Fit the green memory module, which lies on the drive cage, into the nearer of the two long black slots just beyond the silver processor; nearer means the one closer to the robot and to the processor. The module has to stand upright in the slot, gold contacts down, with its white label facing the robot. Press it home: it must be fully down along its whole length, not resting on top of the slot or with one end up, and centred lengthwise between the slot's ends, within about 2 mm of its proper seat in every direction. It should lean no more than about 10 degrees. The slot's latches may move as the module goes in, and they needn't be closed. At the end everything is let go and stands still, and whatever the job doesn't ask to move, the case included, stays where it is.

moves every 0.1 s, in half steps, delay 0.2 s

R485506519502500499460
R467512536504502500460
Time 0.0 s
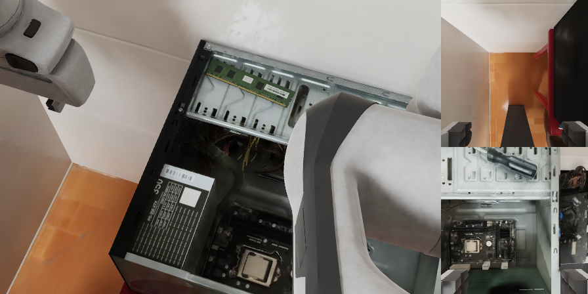C562 R551651311501600498595498468078e515563204 L439652347498600499595501469079e406563238

R439524567506504499461
R416536592506506499483
R394548616507506501500
R384554632507508501500
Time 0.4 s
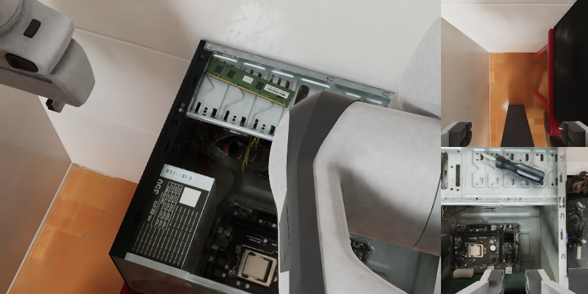C562 R545652317503600502595498468020e515561208 L439652347498600499595501469078e406563238

R379560644508508503500
R375562650508510503500
R378562646506510504500
R384562641506510504500
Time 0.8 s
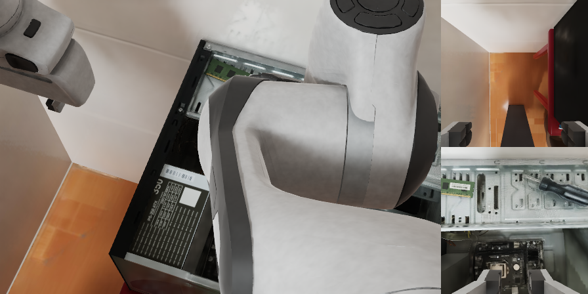C562 R530657333505600508594498466022e517558221 L439652347498600499595501469078e406563238

R401556626505508502500
R415550613505506502500
R440538583504506503500
R460530560
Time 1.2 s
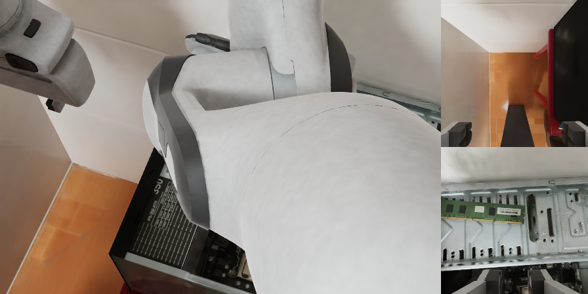C562 R512664353504599512593501463022e520557242 L439652347498600499595501469078e406563238

R478520537
R486512522
R491508513
R492508511
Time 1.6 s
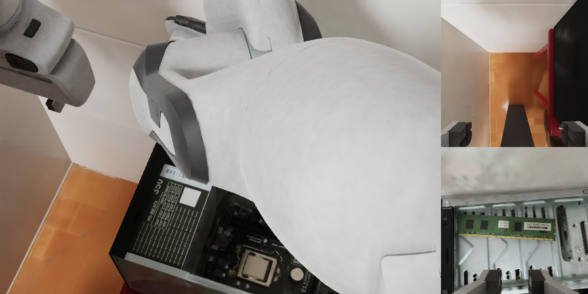C562 R508667359503599513592502461022e521558251 L439652347498600499595501469078e406563238

R493508508
R493508508
R494508505
R495506504
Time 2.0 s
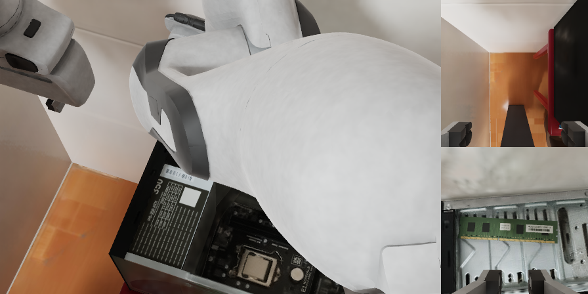C562 R508667359504599513592502461022e521558252 L439652347498600499595501469078e406563238

R497504504
hold
hold
hold
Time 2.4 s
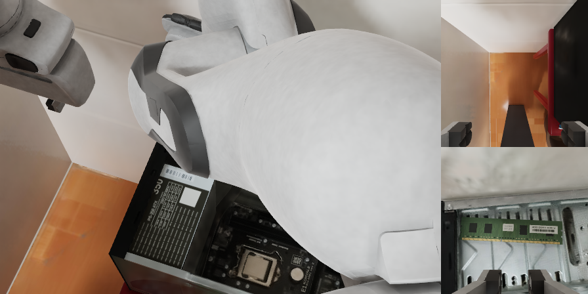C562 R507668360503599513592502461022e522559253 L439652347498600499595501469078e406563238

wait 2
R506504513509502496500
R510508526518502491500
R518518540529504486500
R525526550534506483500
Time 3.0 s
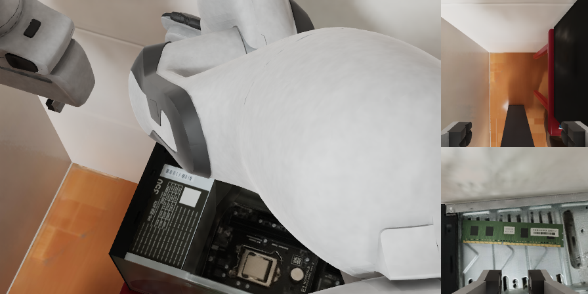C562 R507668362506598517592502460022e522559255 L439652347498600499595501469078e406563238

R527534551536508482500
R529536550535508485500
R522532540526506490500
R517528534517506494500
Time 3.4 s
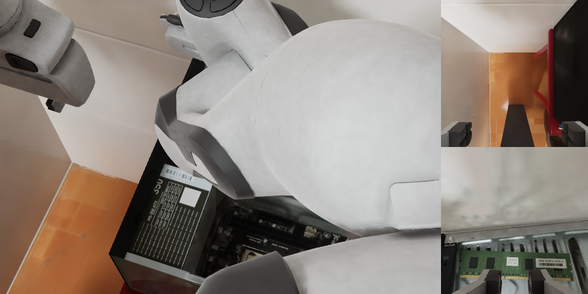C562 R510671370517592536591500459022e524561260 L439651347498600499595501469078e406563238

R510520524510504497500
R506516517506504499500
R505512511
R506510508
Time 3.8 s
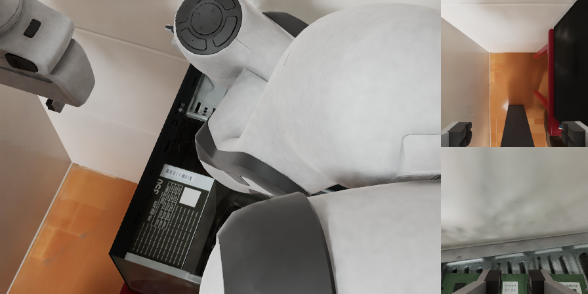C562 R511676373520589542590500457022e525563265 L439651347498600499595501469078e406563238

R508508507
R508506507
R510506506
R509504505
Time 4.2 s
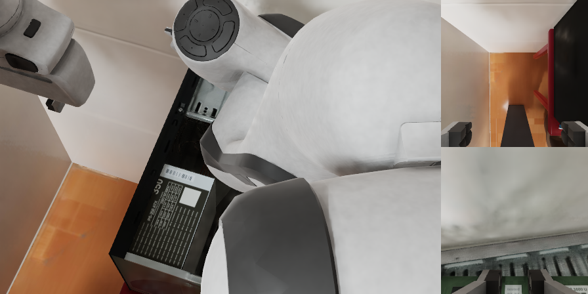C562 R511677373520588542590501457022e526563267 L439651347498600499595501469078e406563238

R509504505
R509506505
R509504505
R509504505
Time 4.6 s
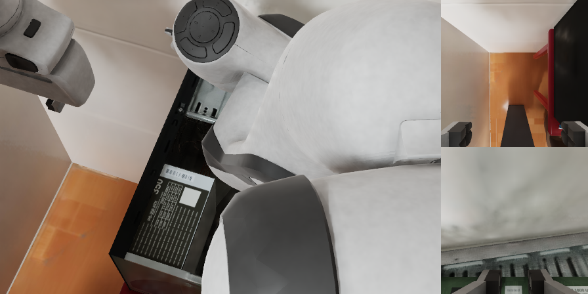C562 R511677373520588543590501457022e526563267 L439651347498600499595501469078e406563238

R507504501
R507506496499498498500
R504506489
R502506481497496499500
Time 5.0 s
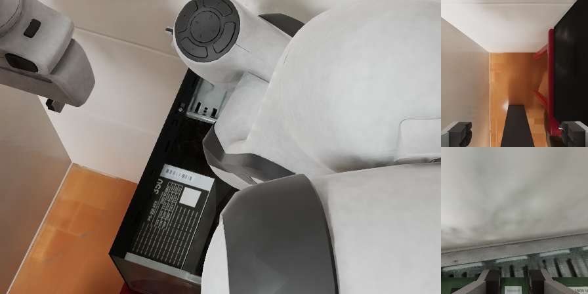C562 R511677374520588543590501457022e526563267 L439651347498600499595501469078e406563238

R500506473498494501500
R498506463498492501500
R495506453497490499500
R494506443497490499500
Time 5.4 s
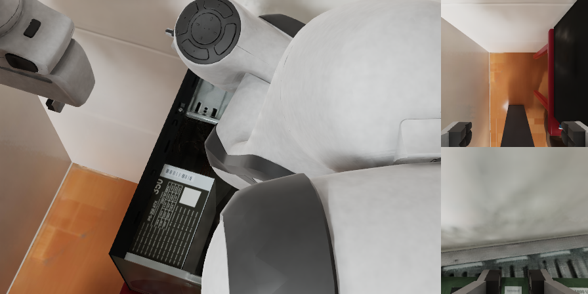C562 R511677374519588544591501459022e526563267 L439651347498600499595501469078e406563238

R493506436496490500500
R495506431495490498500
R500506440495492498500
R501506442496492497500
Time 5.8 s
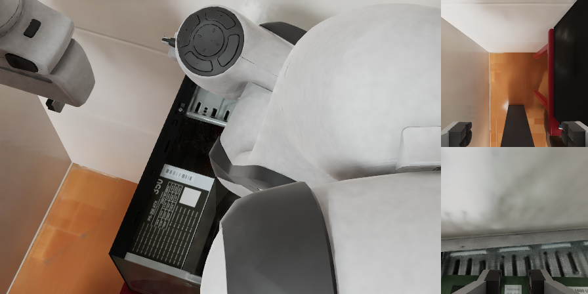C562 R509677371516588545593502463022e525563265 L439651347498600499595501469078e406563238

R501506444496492497500
R503506447496494497500
R503506447495494498500
R503506447495496498500
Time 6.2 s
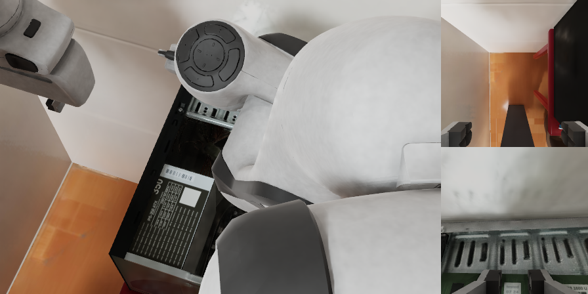C562 R508677367515587546594502466022e525562263 L439651347498600499595501469078e406563238

R505506451495496498500
R504508454496496497500
R505508455496494497500
R504506458496496497500
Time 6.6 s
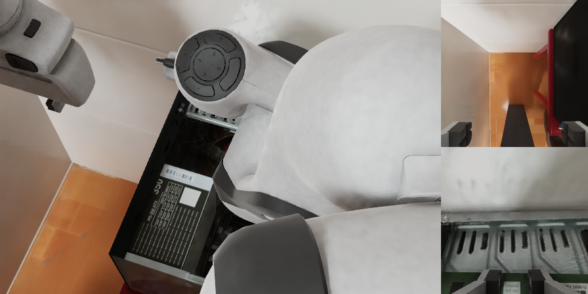C562 R508677365514588546594502467022e525561261 L439651347498600499595501469078e406563238

R506506462
R507506463
R507506465
R507506468
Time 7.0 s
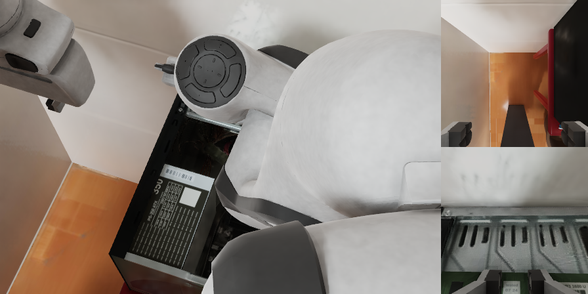C562 R507677364514588546595502469022e525561260 L439651347498600499595501469078e406563238

R507506470
R506506477
R506506486
R505506493
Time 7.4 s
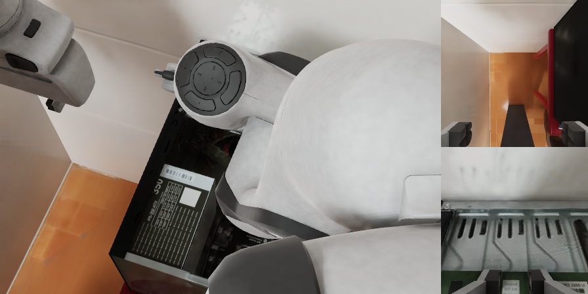C562 R508677360514588546595501469022e524560258 L439651347498600499595501469078e406563238

R504506498
R503506501
R503506501
R504506503
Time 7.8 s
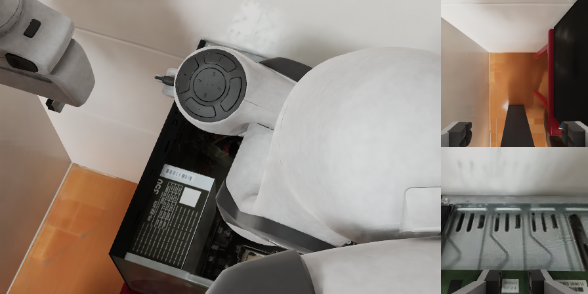C562 R508677359514588546595501469022e524560257 L439651347498600499595501469078e406563238

R504506503
R504506503
R504506503
R504506503
R504506503
R504506503
R504500503
R504494505
R505484506
R504476509
R505464511
R503452516
R502448517502504499500
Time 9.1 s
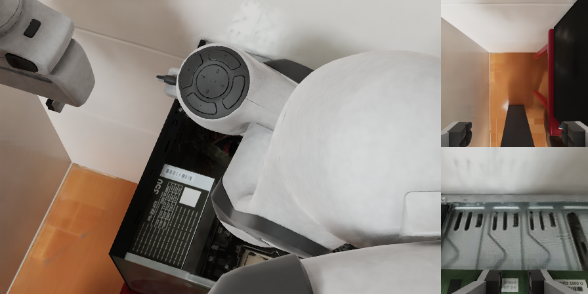C562 R509677358513589544595501468022e524559256 L439651347498600499595501469078e406563238

R500448518503510501500
R495456507500544513540
R490462498497576526540
R485466492493602537525
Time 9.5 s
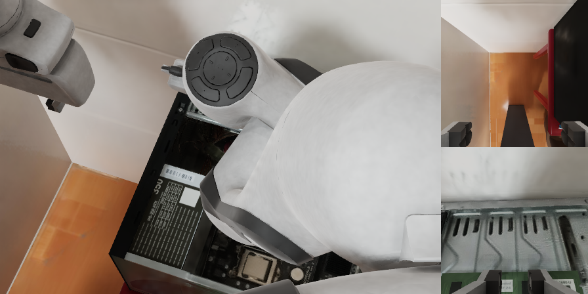C562 R510674359514590541592504461037e523559253 L439651347498600499595501469078e406563238

R481468489493614541500
R480476492495610540500
R481484498496604538500
R482496504497596535500
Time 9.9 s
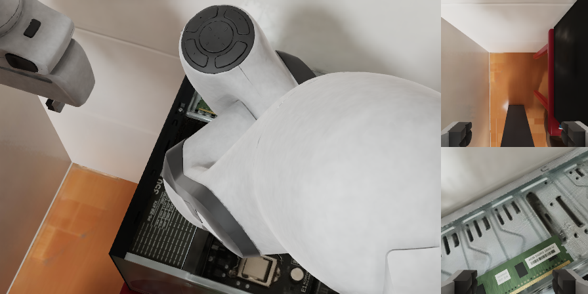C562 R510674354514595528557515419061e522558250 L439651347498600499595501469078e406563238

R482506509496592533500
R480508514496574529500
R479510517497558521500
R479502521498536514500
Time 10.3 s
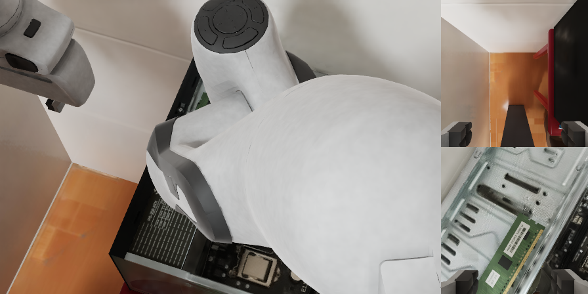C562 R510676352510598519511518402061e522558250 L439651347498600499595501469078e406563238

R481494525500522509500
R482488527501512506500
R480484528502506504500
R481484529
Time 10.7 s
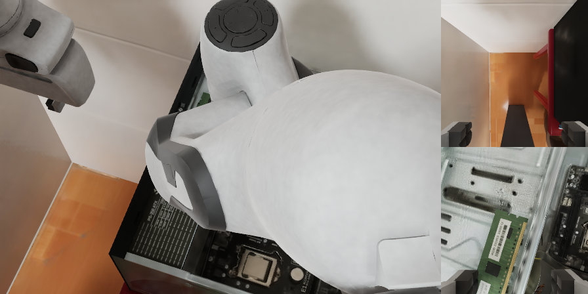C562 R510678351507598517496517401061e522558252 L439651347498600499595501469078e406563238

R483484528
R484486526
R487490520
R493496512
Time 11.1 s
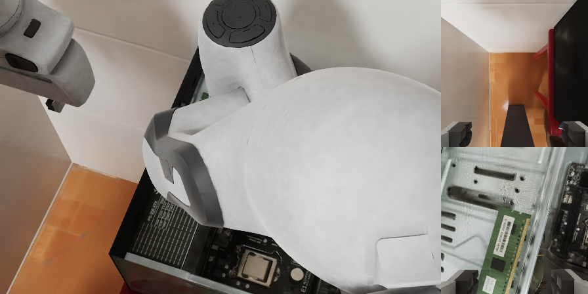C562 R508677353507598517495518402061e522558252 L439651347498600499595501469078e406563238

R498500505
hold
hold
hold
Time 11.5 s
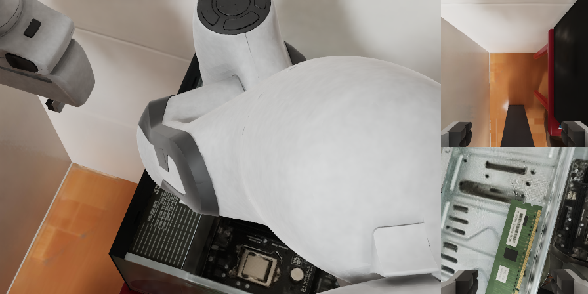C562 R507676354506598517495518402061e522559253 L439651347498600499595501469078e406563238

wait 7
R504500498502500499506
R504502500502500499506
R505506502
R505508502
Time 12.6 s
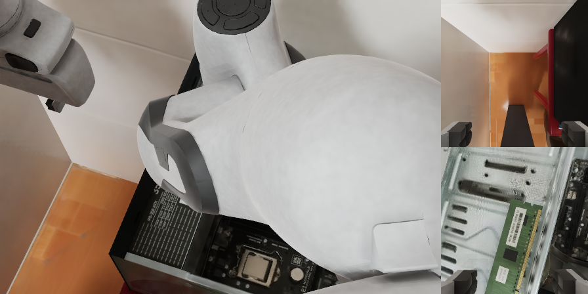C562 R507676354506598517495517402066e522559254 L439651347498600499595501469078e406563238

R505512502
R505516502
R504518503
R504518503
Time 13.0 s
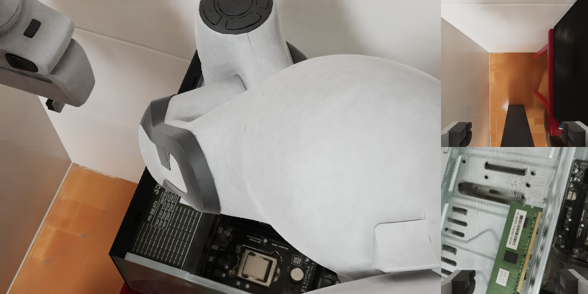C562 R508677355506598517494517402066e522559254 L439651347498600499595501469078e406563238

R502518504
R502518504
R502518504
R502518504
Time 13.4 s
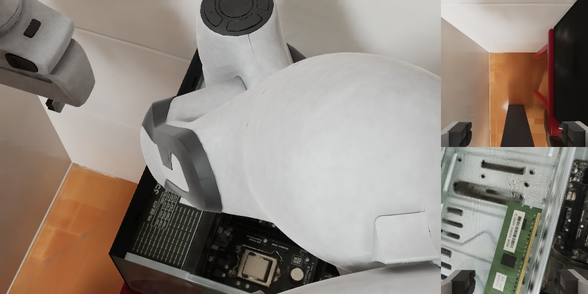C562 R508678354506598516494516402066e522559255 L439651347498600499595501469078e406563238

R502518504
R501516502
R500516500
R500514500
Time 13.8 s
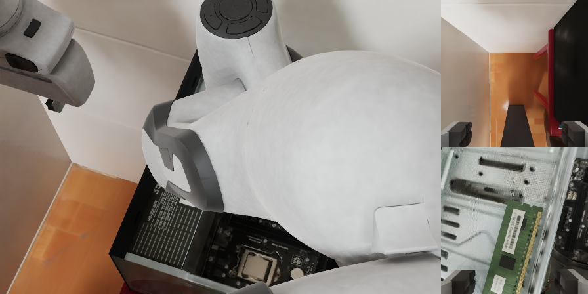C562 R508679354507598516494516402066e522559255 L439651347498600499595501469078e406563238

R499512498
R498512496
R496510493504498500495
R495510489504498500495
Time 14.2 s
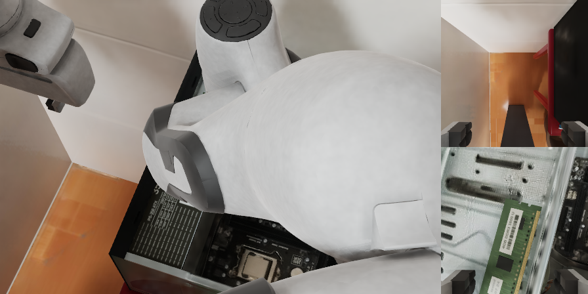C562 R508680354507599516494516402066e522559256 L439651347498600499595501469078e406563238

R494510483
R492512479
R491510478
R490510476
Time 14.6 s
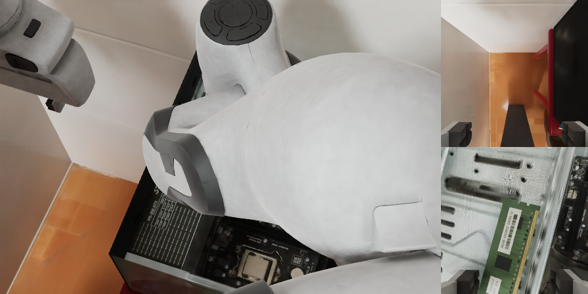C562 R508680354506598517494517402060e522559255 L439651347498600499595501469078e406563238

R491510478
R491510478
R492510479
R491510482
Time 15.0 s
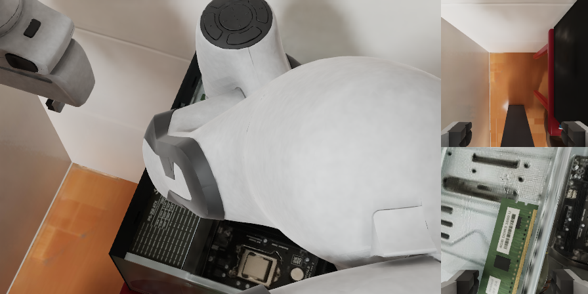C562 R508680353506598517494518402060e522559255 L439651347498600499595501469078e406563238

R491510482
R491510482
R492510484
R494510487
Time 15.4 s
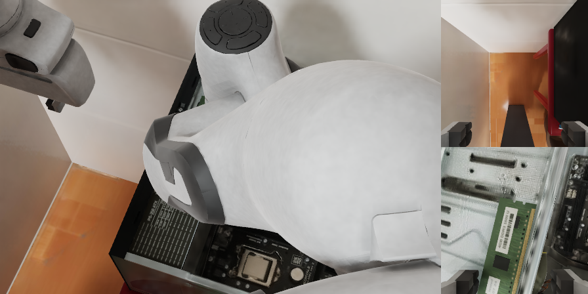C562 R507680352506598518494519402061e522559254 L439651347498600499595501469078e406563238

R494510487
R494510487
R494510487
R494510487
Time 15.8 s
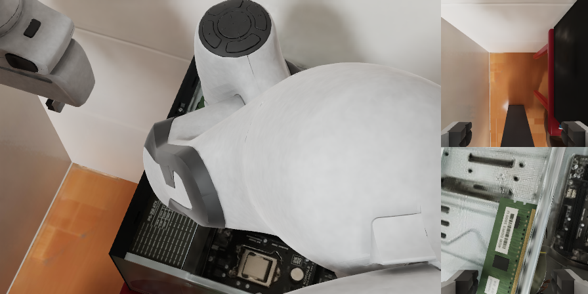C562 R507680352506598519494519402061e522559254 L439651347498600499595501469078e406563238

R494510487
R494510487
R494510487
R494510487
R494510487
R494506487
R494504487
R494500487
R494496487
R495492489499498503500
R495488489
R493486490497496508500
R494486492499494512500
R495486494499492521500
R495488494501490524500
R496490495502488528500
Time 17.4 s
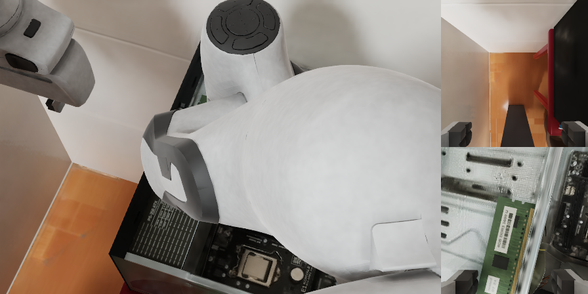C562 R507679352501598518492518402061e522559253 L439651347498600499595501469078e406563238

R496490497503488530500
R496492500505490529493
R496490500505492529493
R495492498502492528500
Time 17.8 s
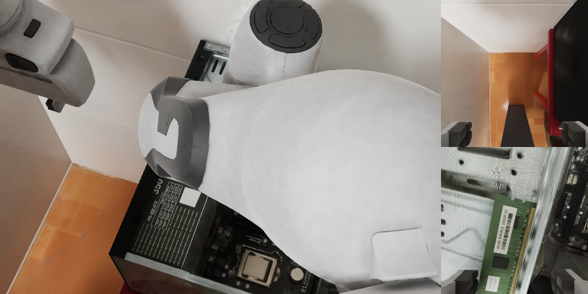C562 R507678352487597519491518402059e522559253 L439651347498600499595501469078e406563238

R495496494501492529500
R495494498502494530500
R494492501502494530500
R494492501502496532494
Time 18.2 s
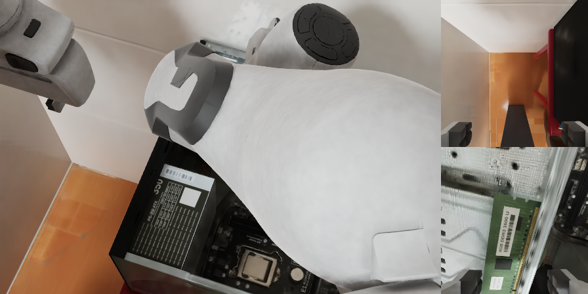C562 R507678353473594522488519403055e522559252 L439651347498600499595501469078e406563238

R492492502502496532494
R491494500501498533500
R490496498501502533500
R490496503501504529500
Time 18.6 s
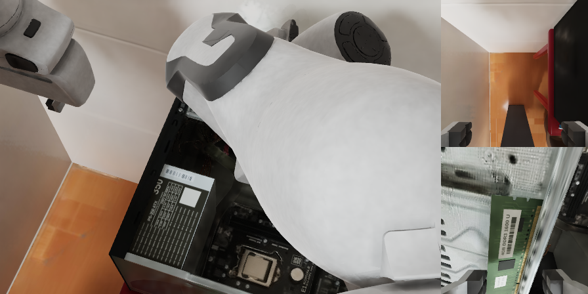C562 R506677353460589523483518403050e522559253 L439651347498600499595501469078e406563238

R491496504500504527500
R491494504497506521493
R490494503495506518493
R490498498492506515500
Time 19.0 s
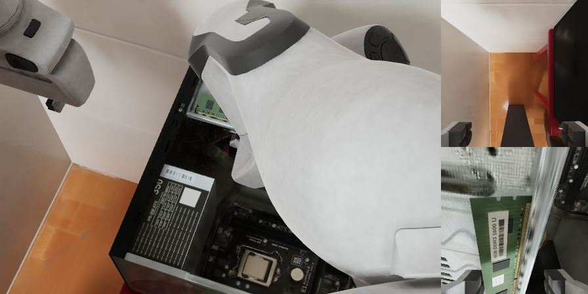C562 R506676353453584526475515404043e523559253 L439651347498600499595501469078e406563238

R491500495491506513500
R492498497495504512500
R492498497495502509500
R492498497497500508500
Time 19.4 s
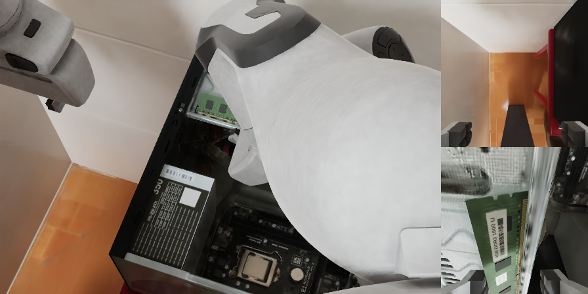C562 R506676353451583526470512405042e523559253 L439651347498600499595501469079e406563238

R492498497497498508500
R492500497497498508500
R492500497499498507500
R492500497498498505500
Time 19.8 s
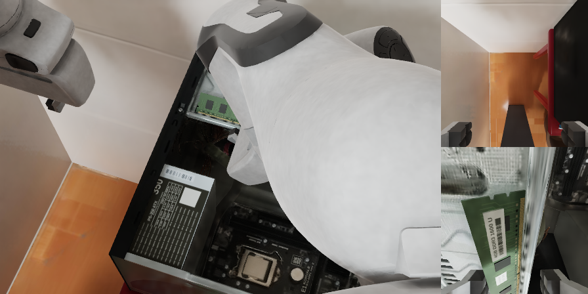C562 R506676353450583526469511405043e523559253 L439651347498600499595501469079e406563238

R492500497498496505500
R492500497500496504500
R493500499
R493500499
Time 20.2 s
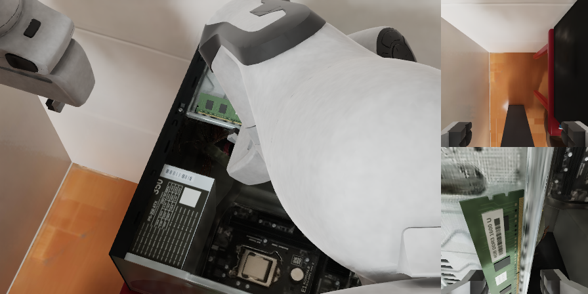C562 R505676353449582525469510405043e523559253 L439651347498600499595501469079e406563238

R493500499
R495500498
R495500498
R495498498495498504500
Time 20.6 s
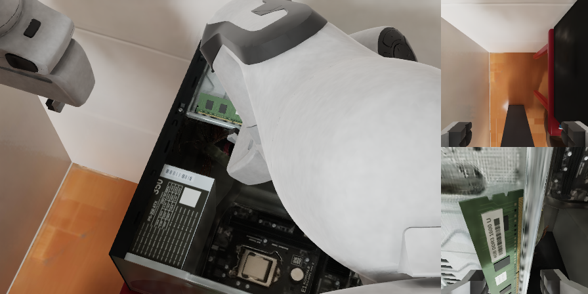C562 R505676353449582525469510405043e523559253 L439651347498600499595501469079e406563238

R496494500489498505500
R496490500486500507500
R500488504485500505500
R510484515492502502468
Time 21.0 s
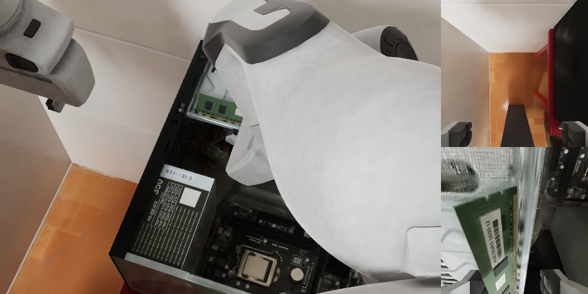C562 R504676351446582521470504405043e523559253 L439651347498600499595501469079e406563238

R515482522497502499468
R515482526501502497485
R508494512499500498506
R504498509
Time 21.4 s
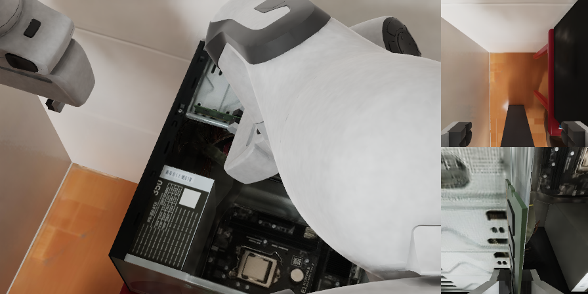C562 R504674352445581518469500405008e524559253 L439651347498600499595501469079e406563238

R507496514
R507494519
R507492519
R507492519
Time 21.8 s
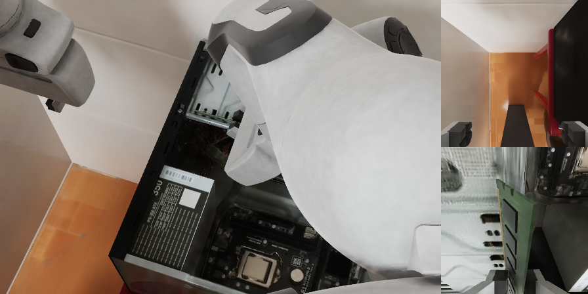C562 R504675350445581517469499405011e524559253 L439651347498600499595501469079e406563238

R507492519
R507492519
R507492519
R506496517
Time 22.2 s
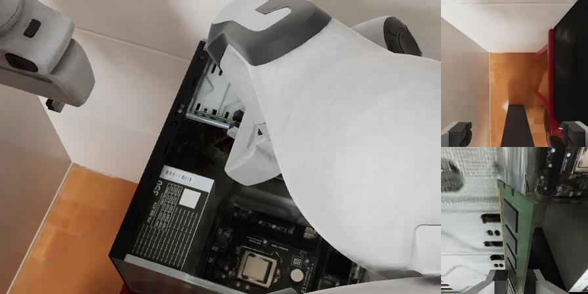C562 R504675351445582517469499405011e524559253 L439651347498600499595501469079e406563238

R506500513
R505502506
R504504503
R503504501
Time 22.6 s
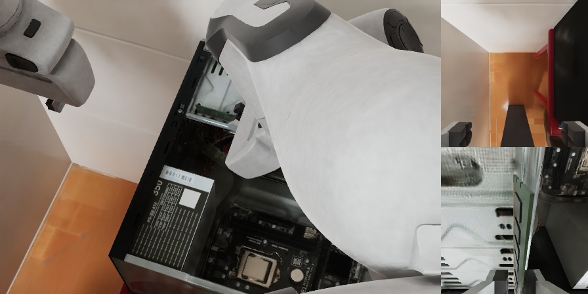C562 R505674353446582518469501405011e524559253 L439651347498600499595501469079e406563238

hold
hold
hold
hold
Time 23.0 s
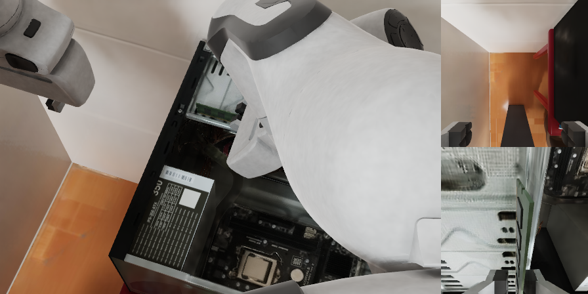C562 R505674353446582518469500405011e524559254 L439651347498600499595501469079e406563238

hold
R500500500500500500489
R500500500500500500489
hold
hold
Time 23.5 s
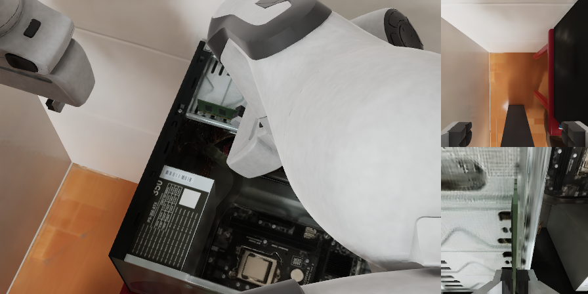C562 R505674353446582518469500405001e524559254 L439651347498600499595501469079e406563238

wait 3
R500490500
R500482500
R500470500
R499458498
R506452475491500504499
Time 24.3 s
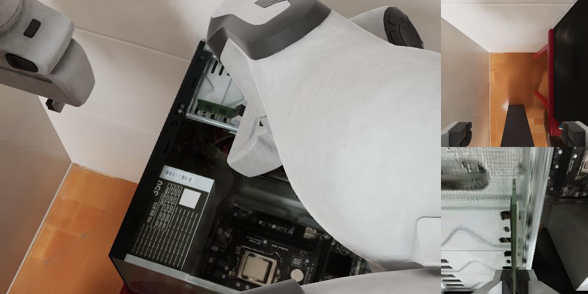C562 R505674354446582518469501405001e524559253 L439651347498600499595501469079e406563238

R510448448484500508499
R520454414471500514499
R527460387461502517499
R527474364455502517499
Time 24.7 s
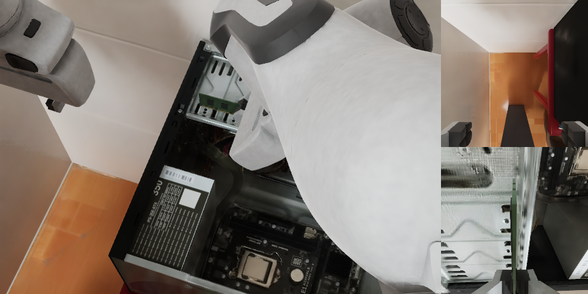C562 R507669351445582513469494405001e524558249 L439651347498600499595501469079e406563238

R525482354452502517499
R519492348451502517499
R515498344449502518499
R512504347449502518499
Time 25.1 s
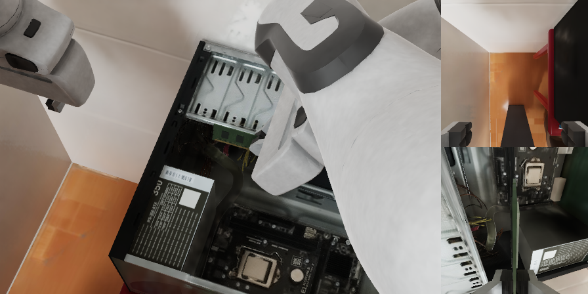C562 R512667333438578493471468410001e525557243 L439651347498600499595501469079e406563238

R511506354449502518499
R507510378454502516499
R504514400461502515499
R502530428469502513499
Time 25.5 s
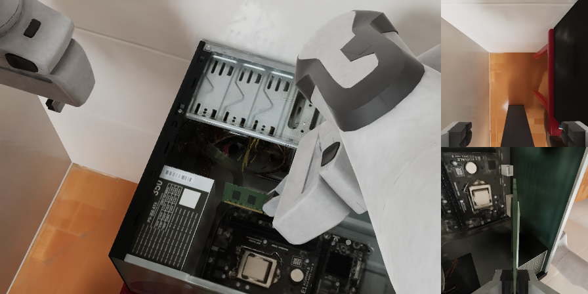C562 R515669314432568473474443422001e526556240 L439651347498600499595501469079e406563238

R501548448473500513499
R500572464478500511499
R498588474481500511499
R501588488488500508499
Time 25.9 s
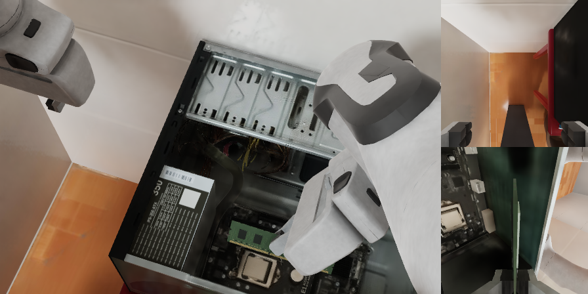C562 R516675305429561465475432431001e528557244 L439651347498600499595501469079e406563238

R503584501497498508499
R503570521507498505499
R505560538513500505499
R503552543521500501499
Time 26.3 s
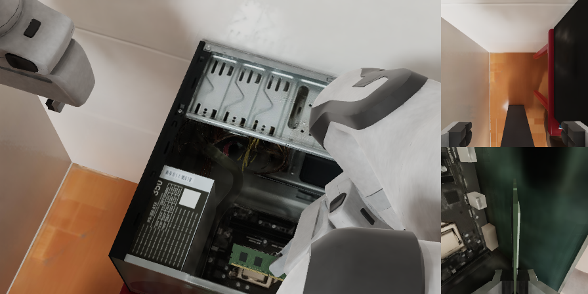C562 R517687303429559461476428435001e532560256 L439651347498600499595501469079e406563238

R500548540527500500499
R495546536532500498499
R491544531536498496499
R486544527539498494499
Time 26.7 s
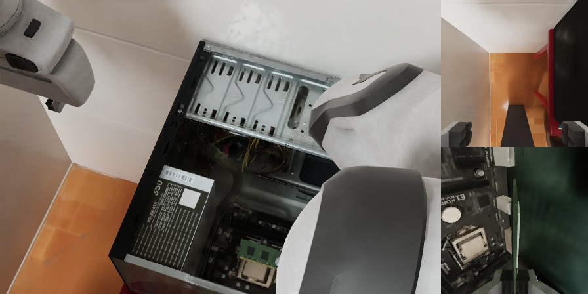C562 R520695309431564468474435428001e533562263 L439651347498600499595501469079e406563238

R481546520541498493499
R478542515539498492499
R478536513537498493499
R479526521534498492499
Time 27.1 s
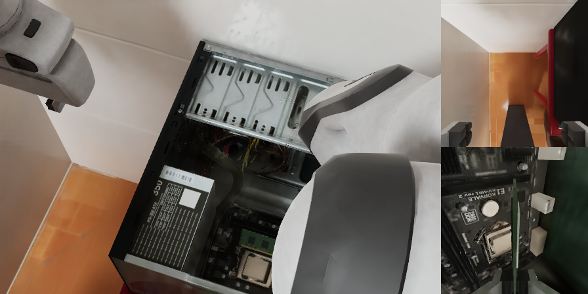C562 R520702314434573480471451418001e533563265 L439651347498600499595501469079e406563238

R478520528534496492499
R482514531531496491499
R484512530530496492499
R488512521526498494499
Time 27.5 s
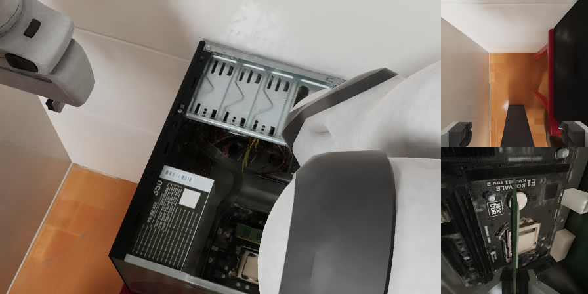C562 R518705319438578492469466411001e532563266 L439651347498600499595501469079e406563238

R492512515524498495499
R494512510522498496499
R495510507520498495499
R495510503518498496499
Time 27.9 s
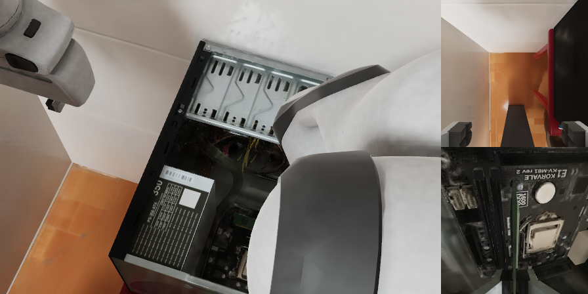C562 R518706323440580501468477408001e531564267 L439651347498600499595501469079e406563238

R494508501518498496499
R492508497513498496499
R490506494512498497499
R489504492508496498499
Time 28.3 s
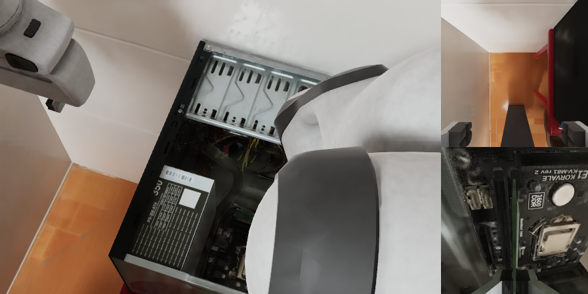C562 R519707325442581507468485407001e530564268 L439651347498600499595501469079e406563238

R488504490506496499499
R488502490
R489502492
R491502491
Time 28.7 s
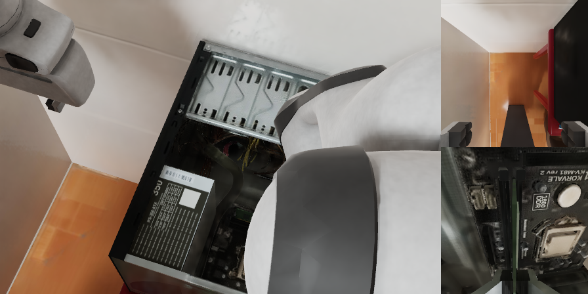C562 R519707325442581508468487406001e530564268 L439651347498600499595501469079e406563238

R495500494
R498498496
hold
hold
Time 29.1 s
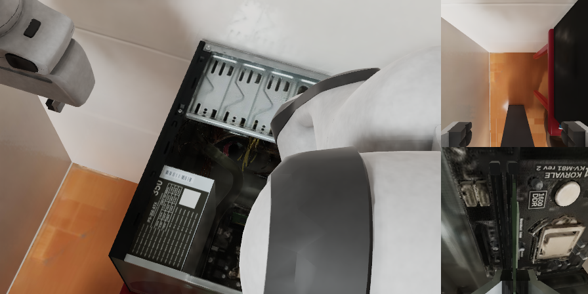C562 R517708324443582508469488406001e530564268 L439651347498600499595501469079e406563238

hold
hold
hold
hold
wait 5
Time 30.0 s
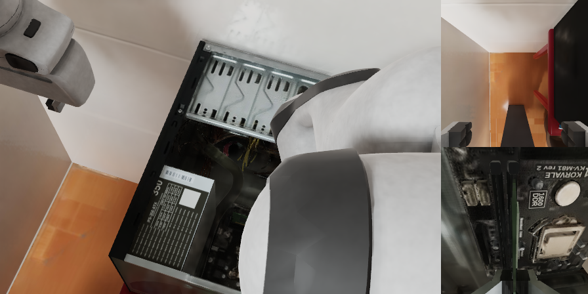C562 R518708324443582509469489405001e530564268 L439651347498600499595501469079e406563238

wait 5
R500502500
R498504501502502499499
R498506501504502498499
R498510501507500496499
R497512499509498496499
R495514498509496496499
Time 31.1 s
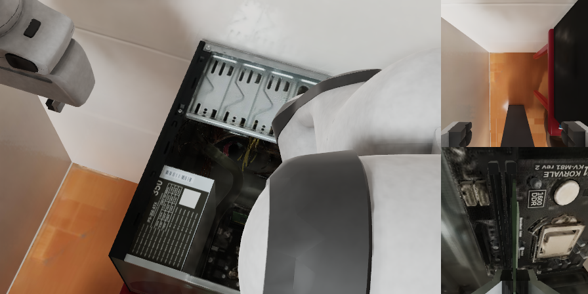C562 R518708324443581511468490406001e530564268 L439651347498600499595501469079e406563238

R495516498509496496499
R496516500509496496499
R496518500509496496499
R497520499509496496499
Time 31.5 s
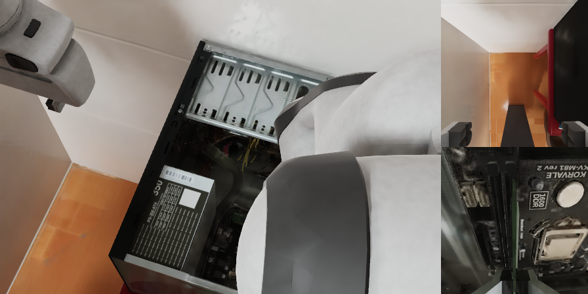C562 R518708324444581515467495406001e529564268 L439651347498600499595501469079e406563238

R496520500506496495499
R496520500506496495499
R496518500503496496499
R496516502
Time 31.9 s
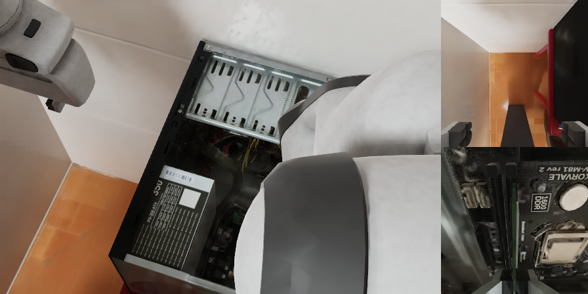C562 R518709324445582518467499406001e529564268 L439651347498600499595501469079e406563238

R496516502
R496516502
R495514503
R496512506
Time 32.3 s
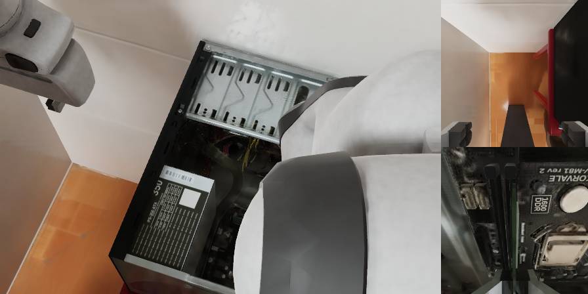C562 R518710323446582518468500405001e529564269 L439651347498600499595501469079e406563238

R497506508
R500502509
R501500506
hold
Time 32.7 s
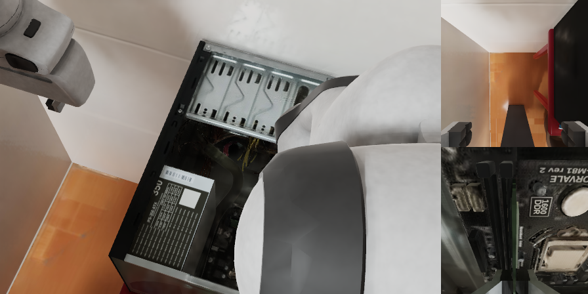C562 R517711323446582517469500405001e529565270 L439651347498600499595501469079e406563238

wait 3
R500500500
hold
R500502500
R500504500
R499508498
R501510497
R501512497
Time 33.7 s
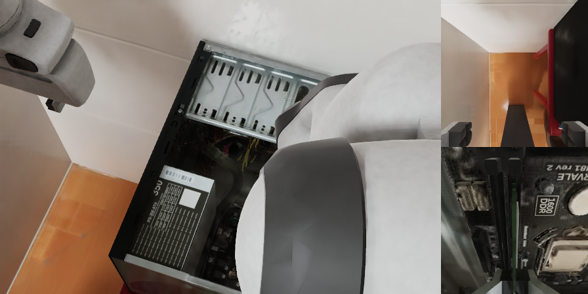C562 R517711324446582518469500405001e530565271 L439651347498600499595501469079e406563238

R500514500
R501516497
R501518497
R500518496
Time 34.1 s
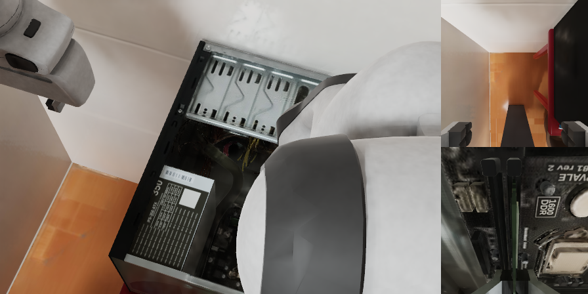C562 R517712324446582519469501405001e530566271 L439651347498600499595501469079e406563238

R502516495
R502516495
R502516495
R502516495
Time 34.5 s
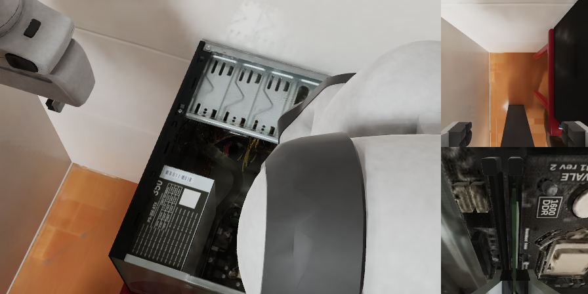C562 R517712324446582519469501405001e530566272 L439651347498600499595501469079e406563238

R502516495
R502512495
R502506495
R502506495
R502506495
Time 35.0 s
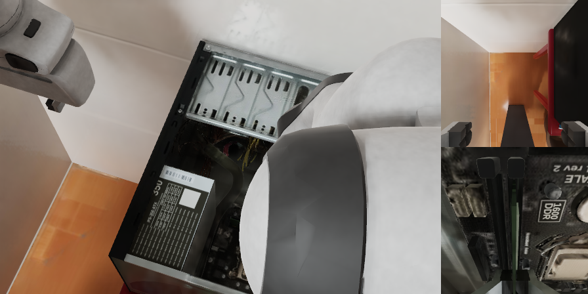C562 R517713324446582518469501405001e530567273 L439651347498600499595501469079e406563238

R502506495
R502506495
R502506495
R502506495
R502506495
R502506495
R502506495
R500504496
R501504497
R501502497
R499502498
R499502498500500500520
R499502498500500500520
R499502498500500500516
R500494504
R500500500500500500500
R500500500
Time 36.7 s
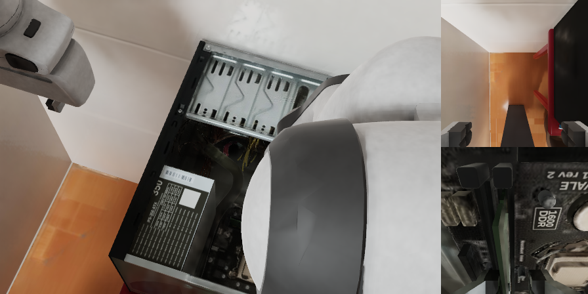C562 R517715323446582517469500405020e530567274 L439651347498600499595501469079e406563238

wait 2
R500496500
R501490502
R503484501499500503500
R504476503
R504466505494500505500
R504458505491502509500
R506450504486504513500
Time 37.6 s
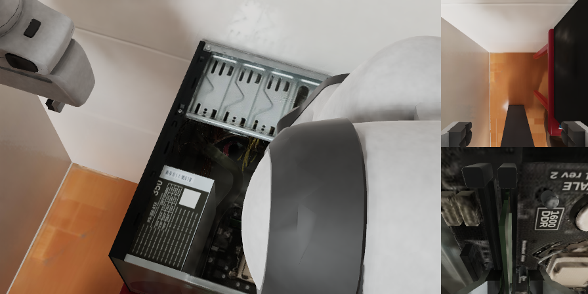C562 R517715323446583516470499405020e530567274 L439651347498600499595501469079e406563238

R506442504485504519500
R506440504485504519500
R507440501484506517500
R505444496483506515500
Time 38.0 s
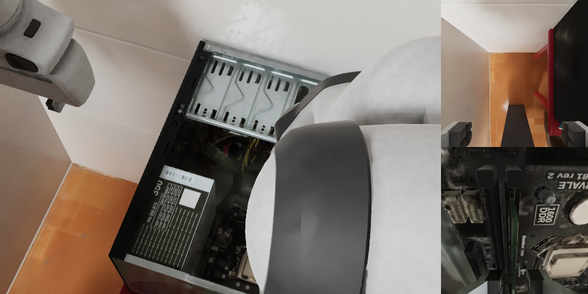C562 R518712324442581510471490405020e531567273 L439651347498600499595501469079e406563238

R502448490482504513500
R499452485482504513500
R499454480481504511500
R499456476478504511500
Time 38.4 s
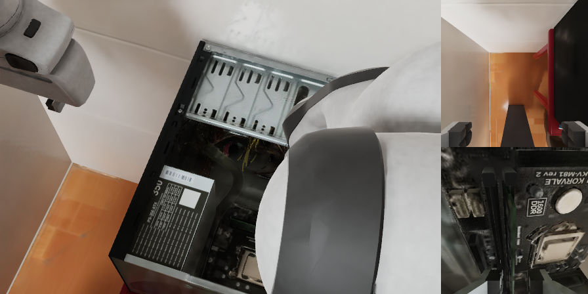C562 R518709323437578504471481406020e532566271 L439651347498600499595501469079e406563238

R498456470477504511500
R499456465474504510500
R498456454472502511500
R496454446468500511500
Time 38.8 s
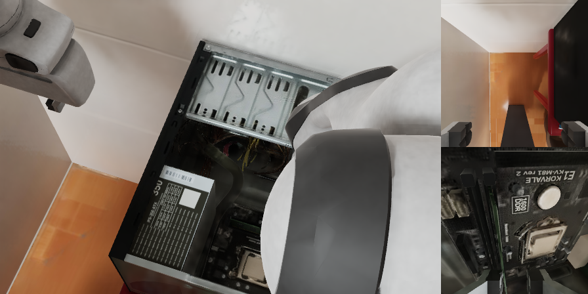C562 R518708321435576498470472409021e533565270 L439651347498600499595501469079e406563238

R498452441465500510500
R501448439461498506500
R508444447459498502500
R507438454462498503500
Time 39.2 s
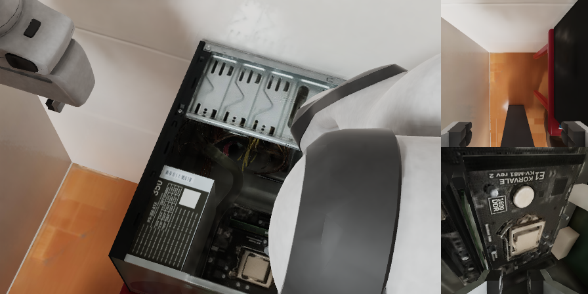C562 R517705317431571486473457414021e533565269 L439651347498600499595501469079e406563238

R505432464462500505500
R503430470463502507500
R503432470463502507500
R501432466469502504500
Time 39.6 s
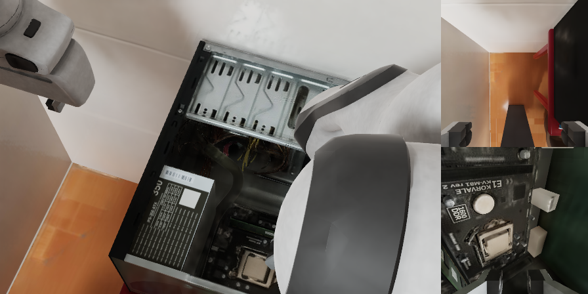C562 R517701312430565472477442422021e534564268 L439651347498600499595501469079e406563238

R502430463473502504500
R500426460479500502500
R500422455480500501500
R501414462486502498500
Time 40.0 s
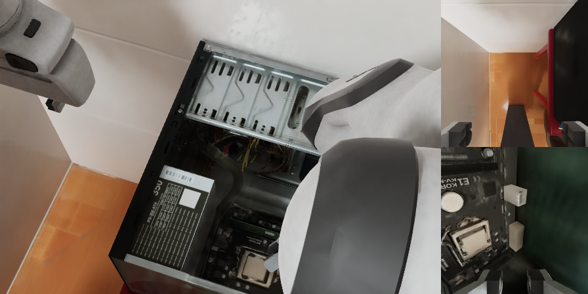C562 R516695308427558464479431430021e534563266 L439651347498600499595501469079e406563238

R503410465489502496500
R503398474497502495500
R501388479503502492500
R500388482508502489500
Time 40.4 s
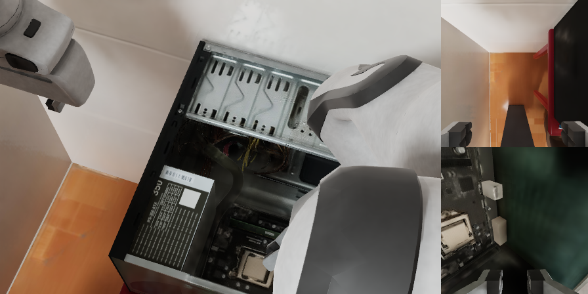C562 R515687307426555462481428433021e533561261 L439651347498600499595501469079e406563238

R501392479510502488500
R500500500500500500500
R500500500
hold
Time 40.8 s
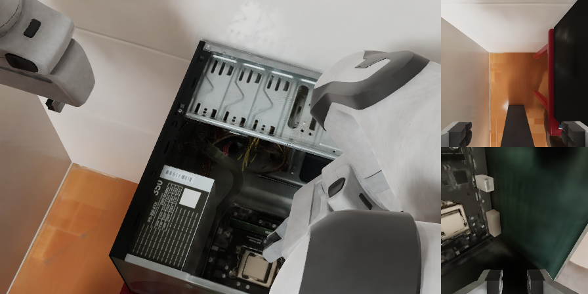C562 R515683308426556463481430432021e531560256 L439651347498600499595501469079e406563238

hold
R499494498
R499490498
R499490498
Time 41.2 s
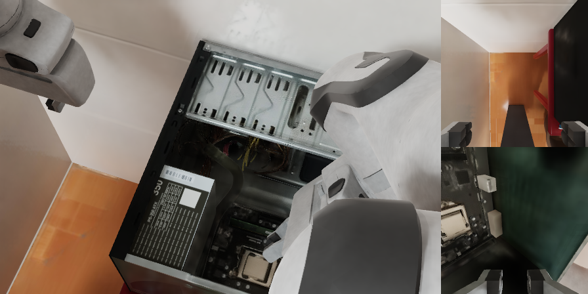C562 R515684308426556463481429432021e532560258 L439651347498600499595501469079e406563238

R498490496
R498490496
R499490494
R499490494
R499492494
R499494494
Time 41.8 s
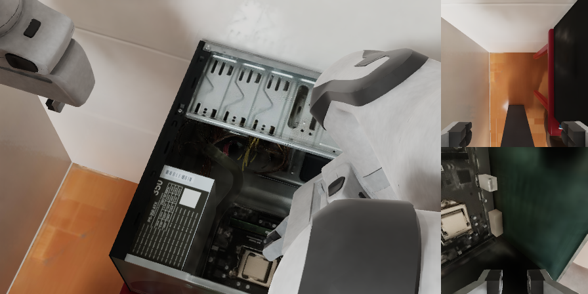C562 R515684309426556463481430431021e532560257 L439651347498600499595501469079e406563238

R499496494
R500496496
R500498496
hold
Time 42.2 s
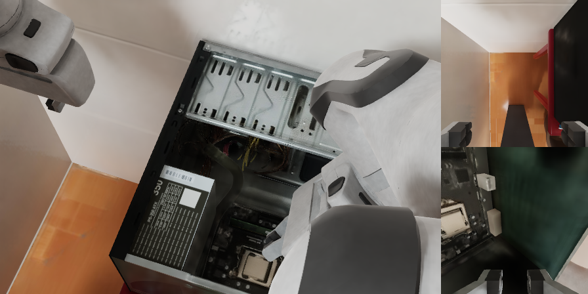C562 R514683308426556463481430431021e531560257 L439651347498600499595501469079e406563238

hold
hold
hold
hold
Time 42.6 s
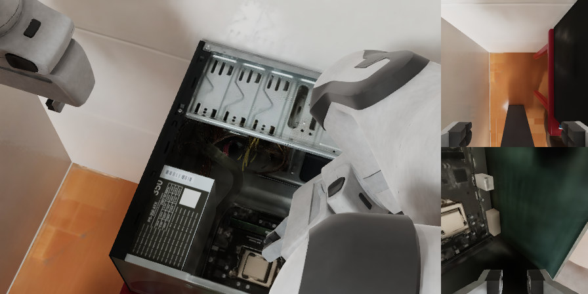C562 R514682308426556463481430432021e531560256 L439651347498600499595501469079e406563238

R501506497
R499510494
R498514492
R497516490
R500514487
R502512486499500498500
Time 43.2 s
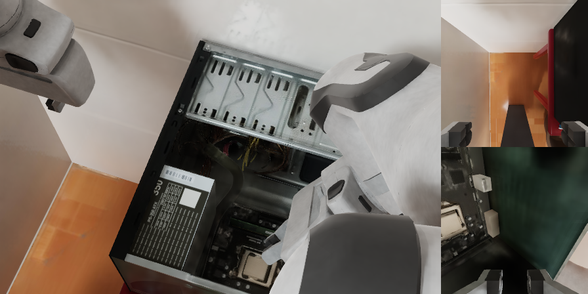C562 R514683307426556463481429433021e531560256 L439651347498600499595501469079e406563238

R506512484498500496500
R508510485497498495500
R509508487497498495500
R510506488497498495500
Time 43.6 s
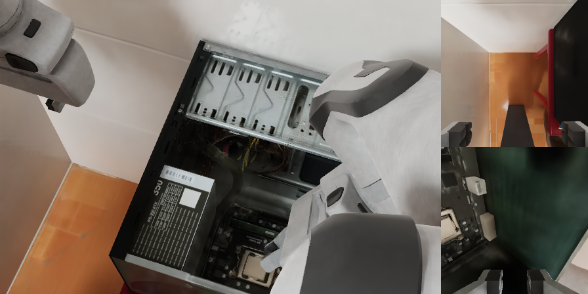C562 R514684304426555462481427434021e531560256 L439651347498600499595501469079e406563238

R511504490497500495500
R510504493
R506502495
R505502497
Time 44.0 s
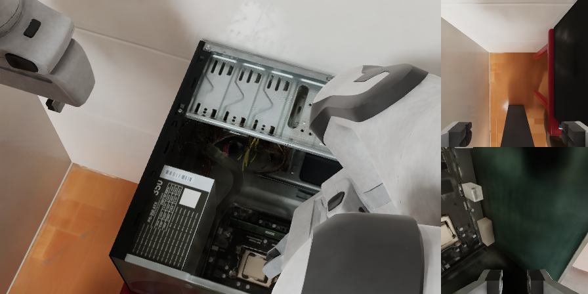C562 R515684303426555461480426435021e531560256 L439651347498600499595501469079e406563238

R505502497
R506502499
R506504499
R504504500
R504504500
R503504501
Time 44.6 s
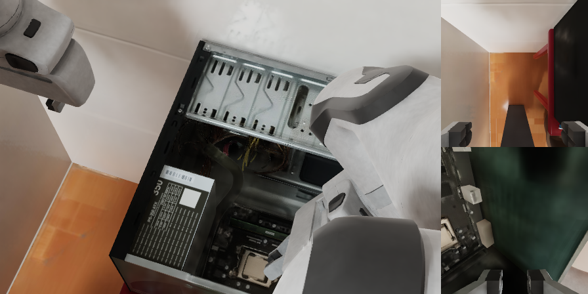C562 R515684303427555460480426436021e531559255 L439651347498600499595501469079e406563238

hold
hold
hold
hold
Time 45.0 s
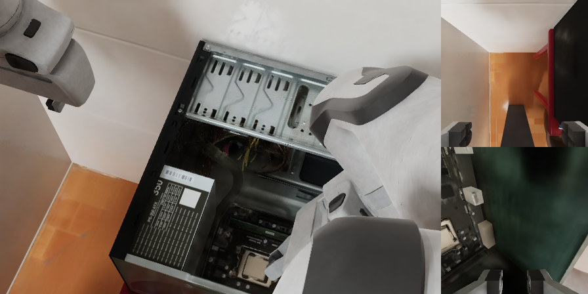C562 R515685303427556460479427435021e531559255 L439651347498600499595501469079e406563238

R499494498
R498486496
R497476495
R496468493
R495458494501498502500
R493452495
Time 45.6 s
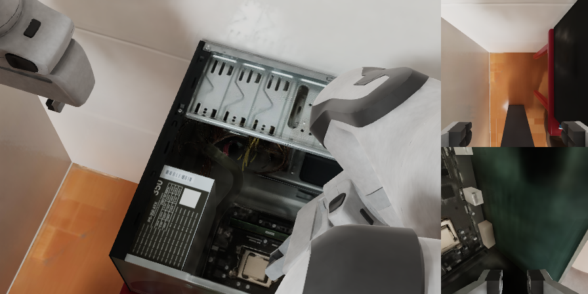C562 R515683303428557461478427435021e531559253 L439651347498600499595501469079e406563238

R494444496504498500500
R494440496506500499500
R494442496508500498500
R494442496509500500500
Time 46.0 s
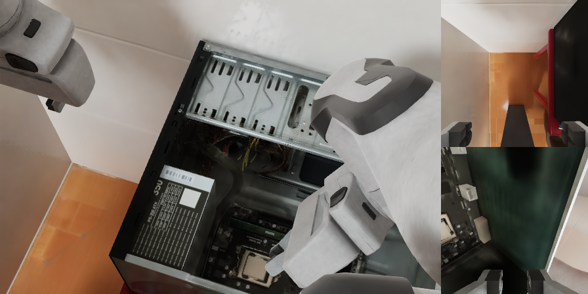C562 R515677303428558462478429433021e529557246 L439651347498600499595501469079e406563238

R494450496513500498500
R494454496518498496500
R494458496524498495500
R495462498531498491500
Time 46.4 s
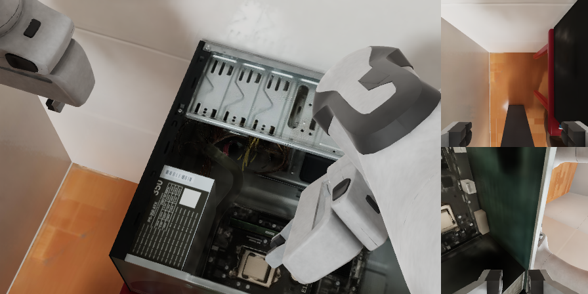C562 R515670304429562466476434429021e526556237 L439651347498600499595501469079e406563238

R496468500538498491500
R494472501544498490500
R494476501540498491500
R489480501539498492500
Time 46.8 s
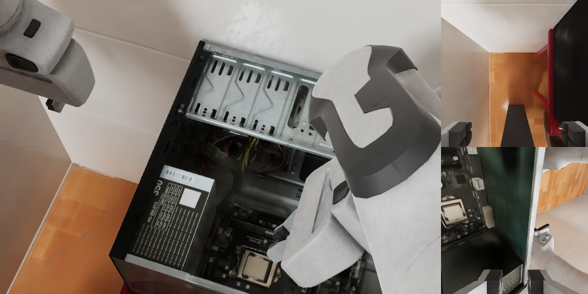C562 R516666304433571476473447420021e523557226 L439651347498600499595501469079e406563238

R489486501530498497500
R487490500521498501500
R487496502512498503500
R488498503509498505500
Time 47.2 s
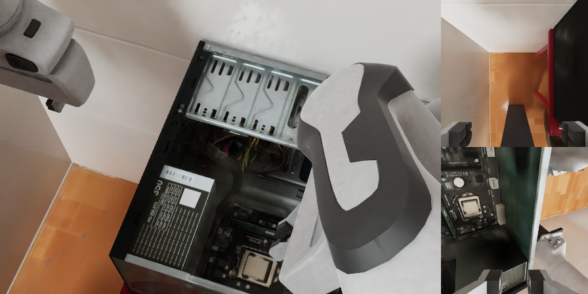C562 R516663304437577486470460414021e520558216 L439651347498600499595501469079e406563238

R488500503507496505500
R487500506507496505500
R489500505504496505500
R493500504
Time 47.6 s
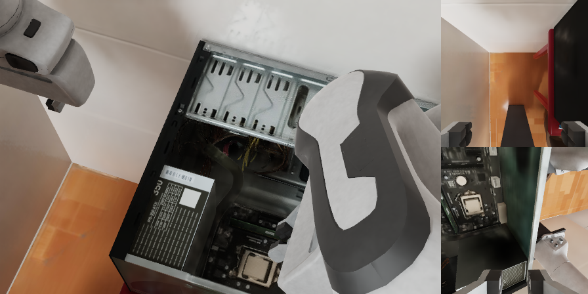C562 R515663304437576488471462412021e519559213 L439651347498600499595501469079e406563238

R495502503
hold
hold
hold
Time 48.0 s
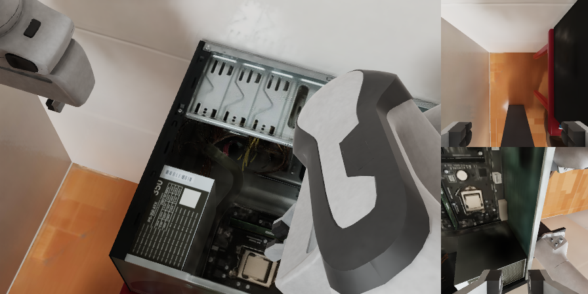C562 R514663304436576489472463411021e519559213 L439651347498600499595501469079e406563238

hold
hold
hold
hold
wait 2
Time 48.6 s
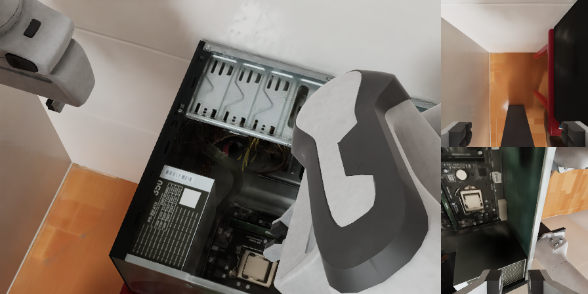C562 R514663304436576488472463412021e519559214 L439651347498600499595501469079e406563238

hold
R501496502
R501496502
R501496502
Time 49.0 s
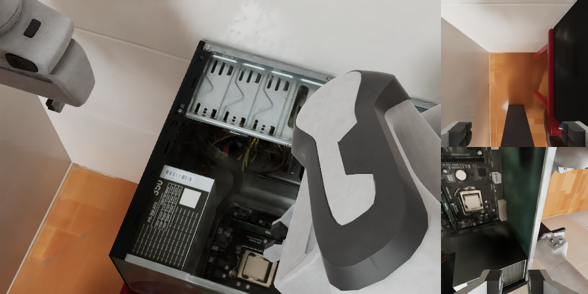C562 R514663304436576488472462412021e519559214 L439651347498600499595501469079e406563238

R501496502
R501496502
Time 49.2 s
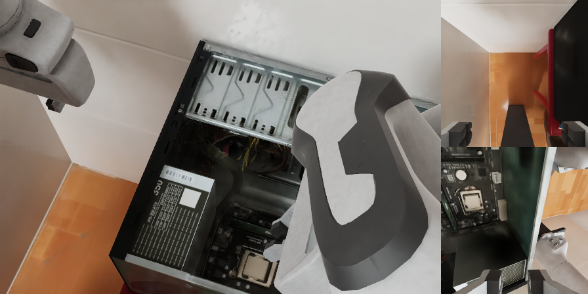C562 R514663304436576488472463412021e519559214 L439651347498600499595501469079e406563238

done
